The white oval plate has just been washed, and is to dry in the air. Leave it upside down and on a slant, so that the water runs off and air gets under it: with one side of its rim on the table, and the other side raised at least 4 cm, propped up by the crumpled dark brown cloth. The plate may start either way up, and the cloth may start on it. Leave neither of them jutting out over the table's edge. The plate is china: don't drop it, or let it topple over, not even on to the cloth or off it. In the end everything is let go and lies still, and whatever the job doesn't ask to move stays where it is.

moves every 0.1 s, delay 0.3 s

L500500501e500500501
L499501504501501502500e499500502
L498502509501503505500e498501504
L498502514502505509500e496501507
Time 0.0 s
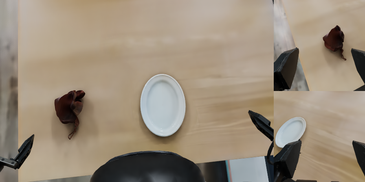C577 R567635275456557569587509548080e575629209 L432640260525561576595500468080e438635197

L497502519503506512500e495501510
L498503524504507515500e495501512
L499503529506509518500e494501514
L502502533507511520500e493500515
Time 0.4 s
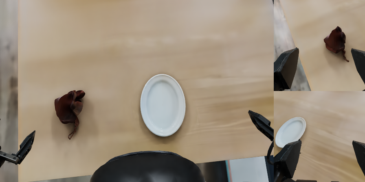C577 R567635275456557569587509548080e575629209 L432641264526561575593505464080e437635199

L505500536509513522500e493499517
L510499538510515524500e492499519
L516498539512516525500e493499520
L523496540514518526500e493497521
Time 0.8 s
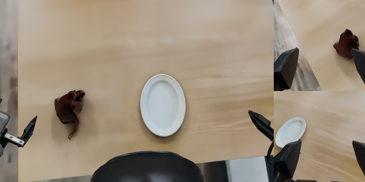C577 R567635275456557569587509548080e575629209 L431641274522560577586526455080e435636204

L529495539515520526500e493496521
L536495536516523526500e493495521
L544496532517525525500e494495521
L551498525518528524500e494494520
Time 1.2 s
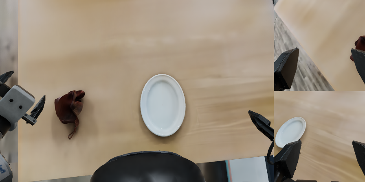C577 R567635275456557569587509548080e575629209 L437641288521556580564555445080e433635211

L556501518518530523500e495493519
L559505509518532521500e495492518
L561509500517533519500e496491517
L560514489515534517500e496491516
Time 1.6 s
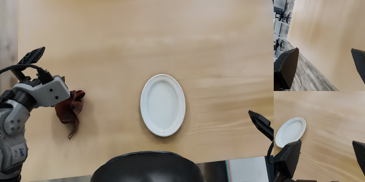C577 R567635275456557569587509548080e575629209 L451639300531548582526579444080e430633218

L557517481512534515500e496491515
L552521473510534513500e497490514
L545523467507533511500e497490513
L537525463505532509500e497491511
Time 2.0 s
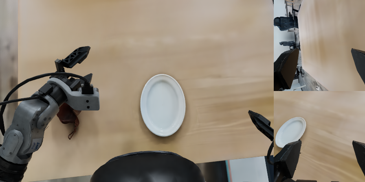C577 R567635275456557569587509548080e575629209 L472643301551544574487589456080e428630224

L529524461503529507500e498491510
L522523460501527506500e498492508
L516521462499524505500e498492507
L511517466498520504500e499493506
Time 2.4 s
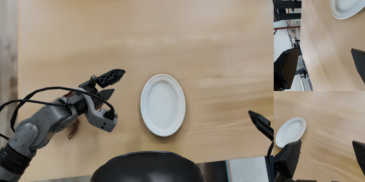C577 R567635275456557569587509548080e575629209 L488652291570547553461588473080e427627228

L506514471498516503500e499494505
L504509479499512502500e499496503
L503504487500508501500e500497503
L502499495501504500500e500498502
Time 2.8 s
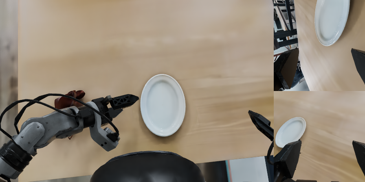C577 R567635275456557569587509548080e575629209 L494660278579553531450585483080e426625230

L501496499
L501495502
L501495502
L502495502
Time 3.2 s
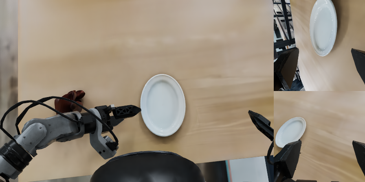C577 R567635275456557569587509548080e575629209 L495663273580555523447583485080e426624231

L502495502
L501496502
L501496501
L501497501
hold
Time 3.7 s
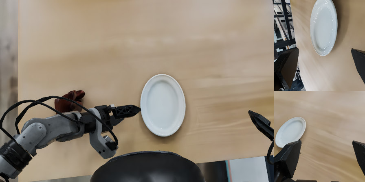C577 R567635275456557569587509548080e575629209 L495663273580555523447583486080e426624231

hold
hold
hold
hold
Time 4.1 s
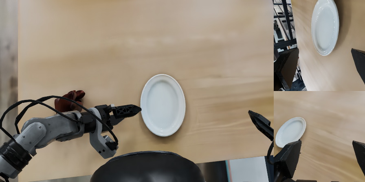C577 R567635275456557569587509548080e575629209 L495662274580555524447584487080e426624231

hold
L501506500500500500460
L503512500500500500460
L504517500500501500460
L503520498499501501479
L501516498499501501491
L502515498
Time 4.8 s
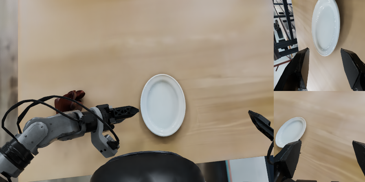C577 R567635275456557569587509548080e575629209 L496663274581554524448584488041e427625231

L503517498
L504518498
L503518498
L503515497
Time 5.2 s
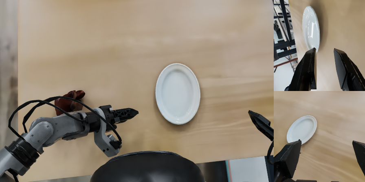C577 R567635275456557569587509548080e575629209 L497668274581554523448584488026e428628232

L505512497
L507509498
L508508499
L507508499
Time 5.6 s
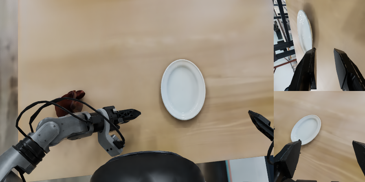C577 R567635275456557569587509548080e575629209 L499672274581554523447584488026e430631233

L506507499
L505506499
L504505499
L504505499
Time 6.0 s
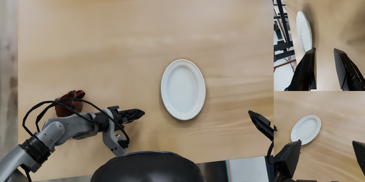C577 R567635275456557569587509548080e575629209 L501674275581554523448584487026e432633234

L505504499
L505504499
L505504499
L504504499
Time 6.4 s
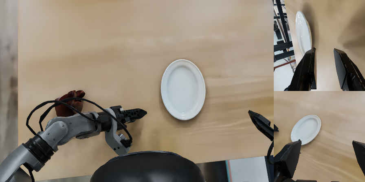C577 R567635275456557569587509548080e575629209 L503675275581554523448584487026e433635234

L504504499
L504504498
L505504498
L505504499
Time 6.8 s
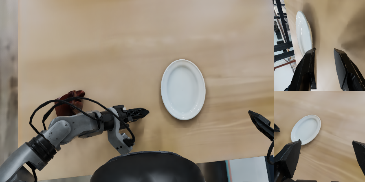C577 R567635275456557569587509548080e575629209 L504675276581554523448584487026e434636235

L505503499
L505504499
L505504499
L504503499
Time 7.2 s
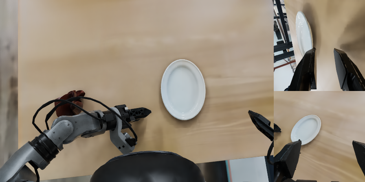C577 R567635275456557569587509548080e575629209 L506675276581554523448584487026e435636235

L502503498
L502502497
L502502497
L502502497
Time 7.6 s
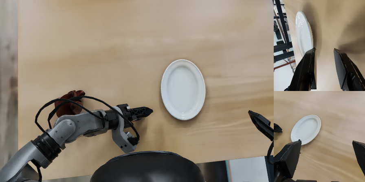C577 R567635275456557569587509548080e575629209 L507676276581554523447584487026e436637236

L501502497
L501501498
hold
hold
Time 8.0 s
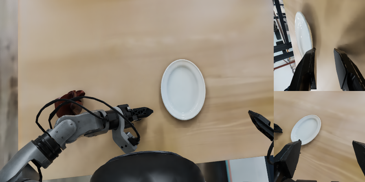C577 R567635275456557569587509548080e575629209 L507676276581555523447584487026e436637236

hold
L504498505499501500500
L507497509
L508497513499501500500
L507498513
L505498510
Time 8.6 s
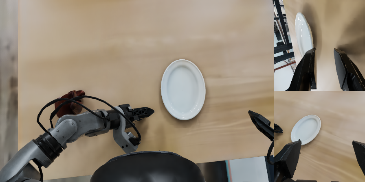C577 R567635275456557569587509548080e575629209 L508676277581554522447584488026e437637237

L505500509
L507501509
L508501511
L506502510
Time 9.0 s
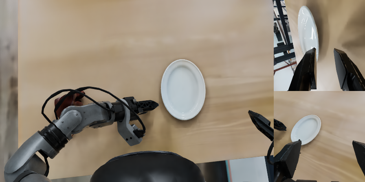C577 R567635275456557569587509548080e575629209 L511675281581554521447584489026e439638241

L505501509
L506501507
L507501505
L507501504
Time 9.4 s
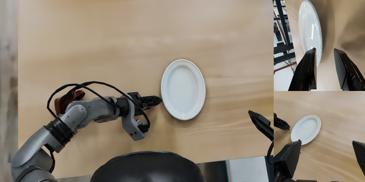C577 R567635275456557569587509548080e575629209 L514675284581554521447584489026e442639244

L506501504
L505501505
L504501505
L503501504
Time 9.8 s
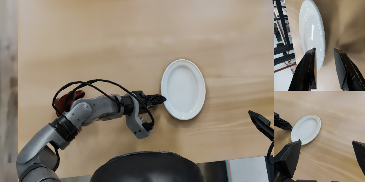C577 R567635275456557569587509548080e575629209 L517676285582554520447584488026e444639245

L503501504
L503500504
L503500504
L503500504
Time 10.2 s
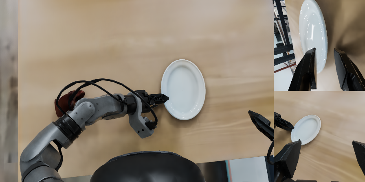C577 R567635275456557569587509548080e575629209 L518676285581554520447584488026e446640246

L503500504
L503500504
L504501504
L504501504
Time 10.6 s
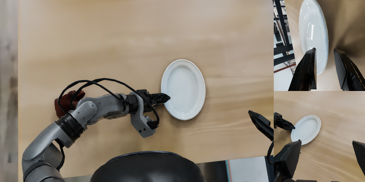C577 R567635275456557569587509548080e575629209 L519676286581555521447584488026e447640247

L503501504
L503501503
L502501503
L501501503
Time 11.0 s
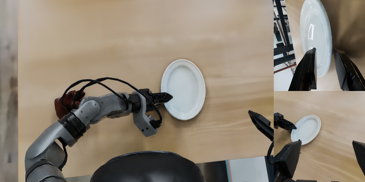C577 R567635275456557569587509548080e575629209 L521677286581554521447584488026e448641247

L500501503
L499501503
L499501502
L499501502
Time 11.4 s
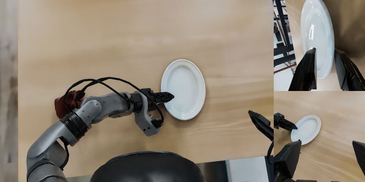C577 R567635275456557569587509548080e575629209 L522677286582554521447584488026e449641248

L499501502
L499501502
hold
hold
hold
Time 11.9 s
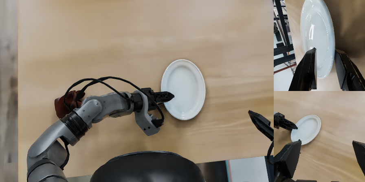C577 R567635275456557569587509548080e575629209 L522677287581554521447584488026e449641248

L499501500500501500474
L499500500500501500474
L502497499500501499488
L501499499500500500494
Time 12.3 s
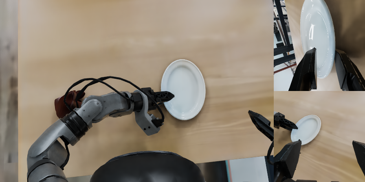C577 R567635275456557569587509548080e575629209 L522677287581555521446583488019e449641248

L500499499500500500494
L500499499500500499494
L500494499
L500488500
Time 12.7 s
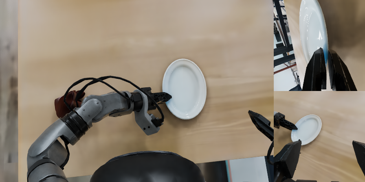C577 R567635275456557569587509548080e575629209 L522677287581555521446584489006e449640248

L500483500
L502483501
L503479502500500497495
L504477503501500497495
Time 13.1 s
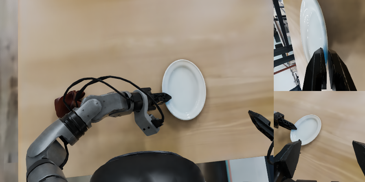C577 R567635275456557569587509548080e575629209 L521676286580557520444582488006e448640248

L504474503501500497495
L504477504502500496495
L504483504502500496495
L503488504502499496495
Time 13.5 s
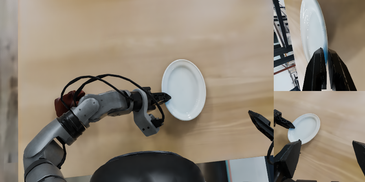C577 R567635275456557569587509548080e575629209 L521672286579558519443581487006e447639248

L503490504502499496495
L503490504502499496495
L503492503501500497495
L503492503501500497495
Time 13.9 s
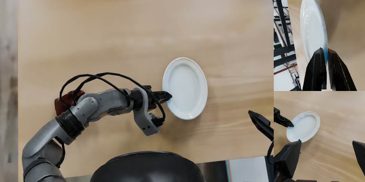C577 R567635275456557569587509548080e575629209 L521669286579558519444582487006e447639249

L503493502501500497495
L502495502
L501497501
L501498501
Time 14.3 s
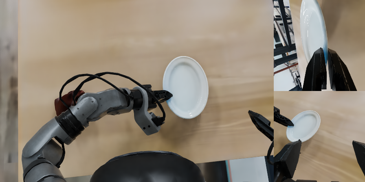C577 R567635275456557569587509548080e575629209 L521668287580557520445582487006e447639249

hold
hold
hold
hold
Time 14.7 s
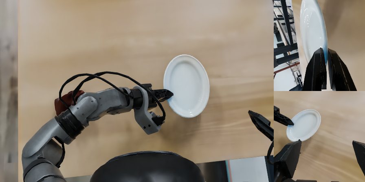C577 R567635275456557569587509548080e575629209 L522667287581555520446583488006e447639249

L495497501496494497495
L490494502492489495495
L490494502492490495495
L490493503491489494495
L489492503490488493495
L490494502491489495495
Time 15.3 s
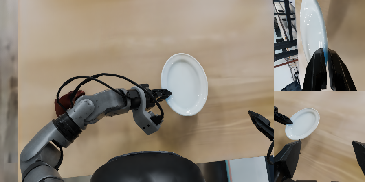C577 R567635275456557569587509548080e575629209 L520666287581553524451585480006e445639246

L490493502491490494495
L489492502490489493495
L489495501491490494495
L489493501491490493495
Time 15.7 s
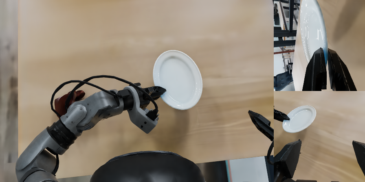C577 R567635275456557569587509548080e575629209 L516663289582549530461585465006e443640242

L488493501490490492495
L489494501490491493495
L489493501490492493495
L488493500489492492495
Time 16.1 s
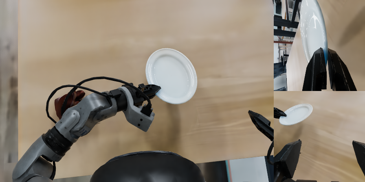C577 R567635275456557569587509548080e575629209 L512661290582545536475584451006e441641238

L489494499490492492495
L489494499490493492495
L488492500490493491495
L488493500490493492495
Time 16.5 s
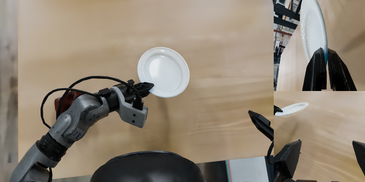C577 R567635275456557569587509548080e575629209 L507659291582541540490579440006e439641235

L488493499489494491495
L487493499488495491495
L487494498488496491495
L487494498488497491495
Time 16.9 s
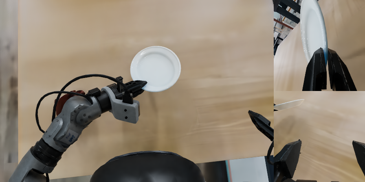C577 R567635275456557569587509548080e575629209 L503656291582537544505572431006e438641231

L487493498488498490495
L487493498488498490495
L486495498487498491495
L486495498486498491495
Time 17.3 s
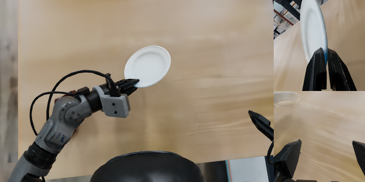C577 R567635275456557569587509548080e575629209 L498653292583532545518561423006e437641229

L486496499487498491495
L485496498487498491495
L485496498486498491495
L486496498487499491495
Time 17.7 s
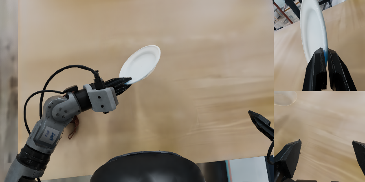C577 R567635275456557569587509548080e575629209 L494650292586528544528546416006e435640227

L486496498486499491495
L484497497485498491495
L485497497486498492495
L486497497486499491495
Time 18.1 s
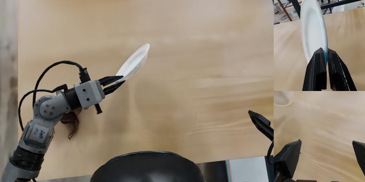C577 R567635275456557569587509548080e575629209 L490648292587523543536530411006e434638226

L485496497485499491495
L486498497487499492495
L485498496486498492495
L484498496485498491495
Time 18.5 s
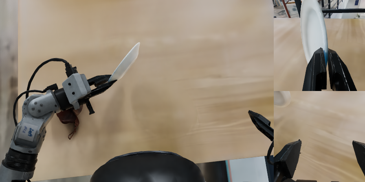C577 R567635275456557569587509548080e575629209 L485646291588520542541511409006e433637225

L486498497486498493495
L486498497486498492495
L484499496484498491495
L486499496486498492495
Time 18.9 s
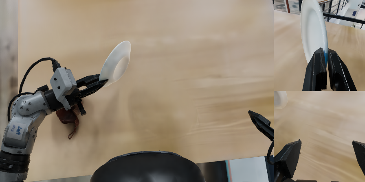C577 R567635275456557569587509548080e575629209 L480644291589517543545491411006e431635224

L485499495486498492495
L484499495484498491495
L486500496487498493495
L486500495486498492495
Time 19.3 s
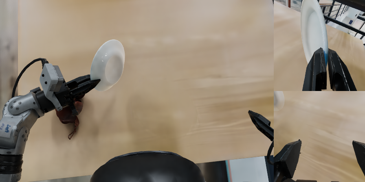C577 R567635275456557569587509548080e575629209 L476644290589515544546472416006e430633223

L484500494484498491495
L486500495487498493495
L486500495487497492495
L485501494485497491495
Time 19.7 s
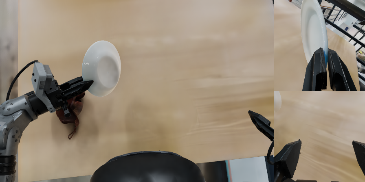C577 R567635275456557569587509548080e575629209 L472644289588513545546455423006e429632222

L486502495487497492495
L486502494486497492495
L485503493485496491495
L486502494487497492495
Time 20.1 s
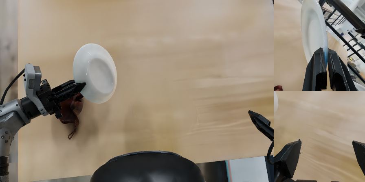C577 R567635275456557569587509548080e575629209 L468644287588513546543438434006e428630221

L486502494487497492495
L485504493485496491495
L487503493487496492495
L487504493487496492495
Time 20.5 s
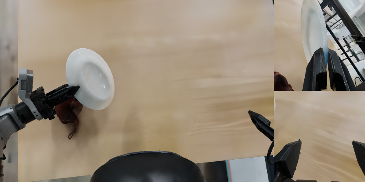C577 R567635275456557569587509548080e575629209 L465646285587512548540425447006e427628220

L486505493486495492495
L486505494487496492495
L487506493487496492495
L487507493488496492495
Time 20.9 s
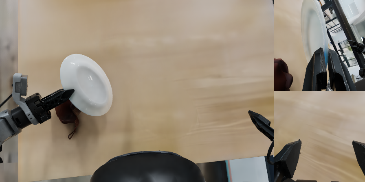C577 R567635275456557569587509548080e575629209 L461647283586512550535415461006e426627219

L489507492488496492495
L491505493490497493495
L492505493491497494495
L491506493492497495495
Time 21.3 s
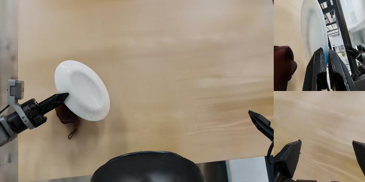C577 R567635275456557569587509548080e575629209 L458650281584513553529407476006e426626219

L491506493492497495495
L491506494492497495495
L492504494492497494495e502504498
L493503494493497495495e502504498
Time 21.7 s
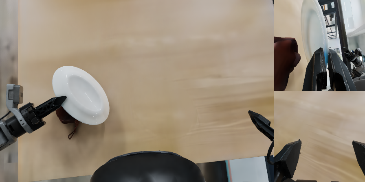C577 R567635275456557569587509548080e575629209 L456652280583513554525404485006e426627219

L493503495495497496495
L492503496496498497495
L493504496496498497495
L494503495496498497495
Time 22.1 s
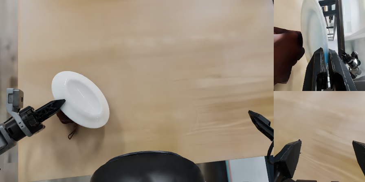C577 R567635275456557569587509548080e575629209 L455654278583513555520402494006e427628218

L495503495496498497495
L495503495495498496495
L495503496496498496495
L495503495496498496495
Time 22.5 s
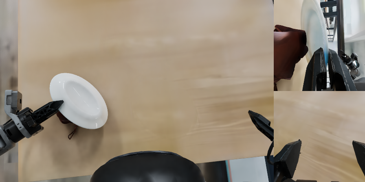C577 R567635275456557569587509548080e575629209 L454655277582514556518402498006e427628218

L496502496496498496495
L496502495496498496495
L496502495496498496495
L495502496496498496495
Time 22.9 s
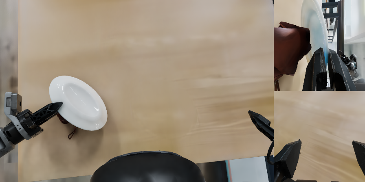C577 R567635275456557569587509548080e575629209 L453656277581515557517401502006e427628218

L495503495496498496495
L496502496497498497495
L497500497498499497495
L497500497498499498495
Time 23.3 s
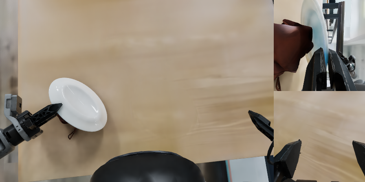C577 R567635275456557569587509548080e575629209 L453657276581515557514401505006e427628218

L497500497
L497500497
L497499498
L498499498
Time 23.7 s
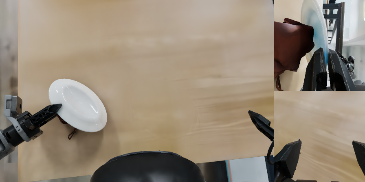C577 R567635275456557569587509548080e575629209 L453657276581515557513401507006e427628218

hold
hold
hold
hold
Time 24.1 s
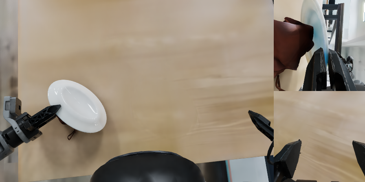C577 R567635275456557569587509548080e575629209 L452657275580514558512401508006e427628218

L501502503503501501495
L502503506504502502495
L502505507505502504495
L502506504503501503495
L503506504503501502495
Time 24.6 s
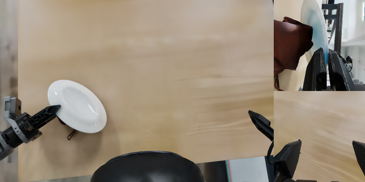C577 R567635275456557569587509548080e575629209 L452657276581513557512401506006e427628218

L503505505504502502495
L502505505504502502495
L502506504503502502495
L502505503
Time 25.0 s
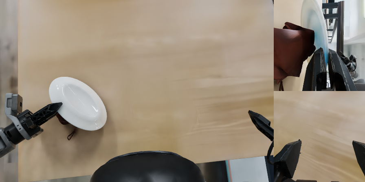C577 R567635275456557569587509548080e575629209 L453658277581513557515401502006e427629220

L502505502
L501505501
L501505501
L501506501
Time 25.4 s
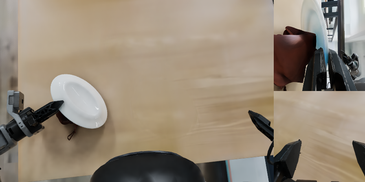C577 R567635275456557569587509548080e575629209 L453660278582513555516401498006e428629222

L501506501
L501505501
L501505500
L501506500
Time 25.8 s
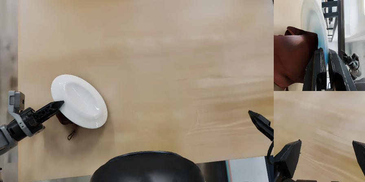C577 R567635275456557569587509548080e575629209 L453661278582512556516401498006e428630222

L502506501
L501507501
L501507500
L501507500
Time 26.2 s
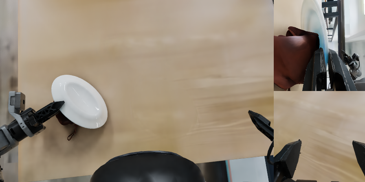C577 R567635275456557569587509548080e575629209 L453662278582512556516401498006e428630223

L502505500
L501505500
L501505500
L501504500
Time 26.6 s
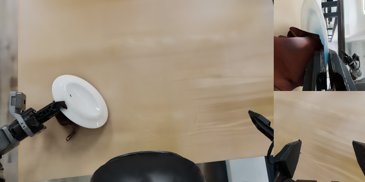C577 R567635275456557569587509548080e575629209 L453662279582511556515401497006e428631223

L501504500
L501504500
L501504500
L500504499
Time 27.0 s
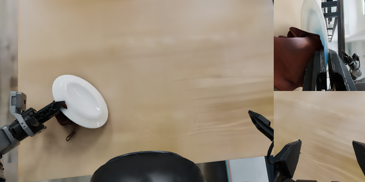C577 R567635275456557569587509548080e575629209 L453663279582511556515401497006e429631224

L500503499
L500503499
L500503499
L500502499
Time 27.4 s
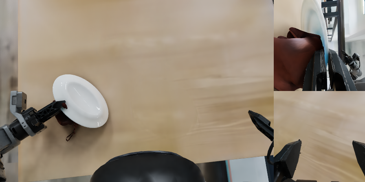C577 R567635275456557569587509548080e575629209 L453663279582511555515401497006e429631224

L500502499
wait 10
L500500500500500500521
L500500500500500500521
L500499500500499500515
hold
hold
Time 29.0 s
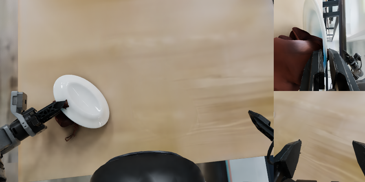C577 R567635275456557569587509548080e575629209 L453663279583512555516401497016e429631224

L501497501
L501497501
L500498501
hold
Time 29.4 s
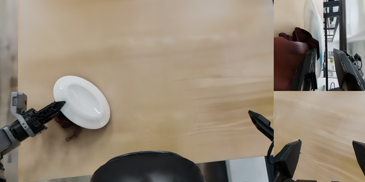C577 R567635275456557569587509548080e575629209 L453664278582513556517402498024e429631223

hold
hold
hold
hold
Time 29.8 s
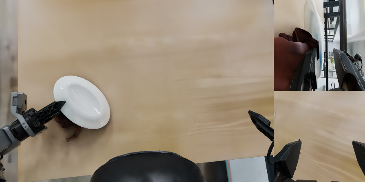C577 R567635275456557569587509548080e575629209 L453664279582513556517402498024e429631223

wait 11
L495500497
L490499494
L486499491
L488499493
L489498493
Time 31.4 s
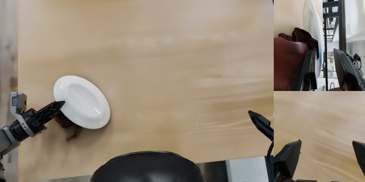C577 R567635275456557569587509548080e575629209 L453663278582512556517401498025e429631223

L488497493
L486496492
L487496492
L491497495
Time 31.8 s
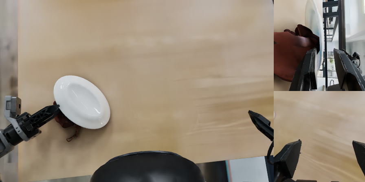C577 R567635275456557569587509548080e575629209 L449663276582512556516401498025e428630223

L493493496
L493489496
L492484496
L492481498
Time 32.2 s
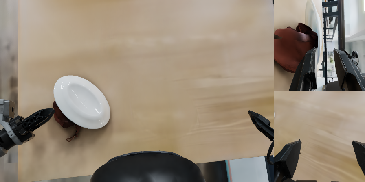C577 R567635275456557569587509548080e575629209 L446662273582513556517401498025e427628222

L492480497
L492480497
L495484499
L497490501
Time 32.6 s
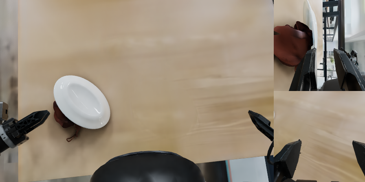C577 R567635275456557569587509548080e575629209 L444658272582514555518402499025e425625221

L498494501
L498495501
L498496501
L498496501
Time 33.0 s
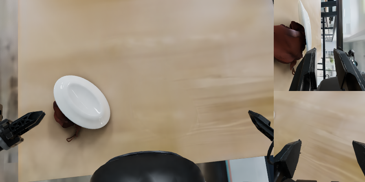C577 R567635275456557569587509548080e575629209 L442655271582513555517401499025e424622220

L498497500
L499498500
hold
hold
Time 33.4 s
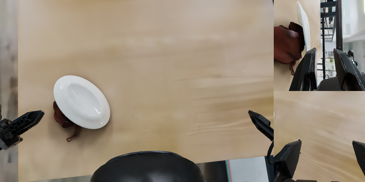C577 R567635275456557569587509548080e575629209 L442654271582513556517402498025e424622220

hold
hold
hold
hold
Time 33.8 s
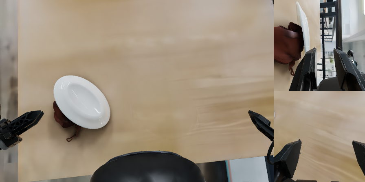C577 R567635275456557569587509548080e575629209 L442653271582513556517401498025e424622220

hold
hold
hold
hold
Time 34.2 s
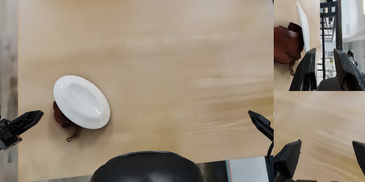C577 R567635275456557569587509548080e575629209 L442653271582513556517401498025e424622220

hold
hold
hold
hold
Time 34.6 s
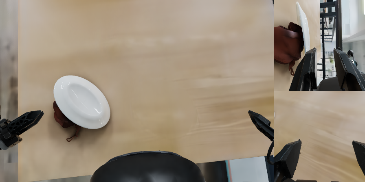C577 R567635275456557569587509548080e575629209 L442653271582513556517401498025e424622220

done
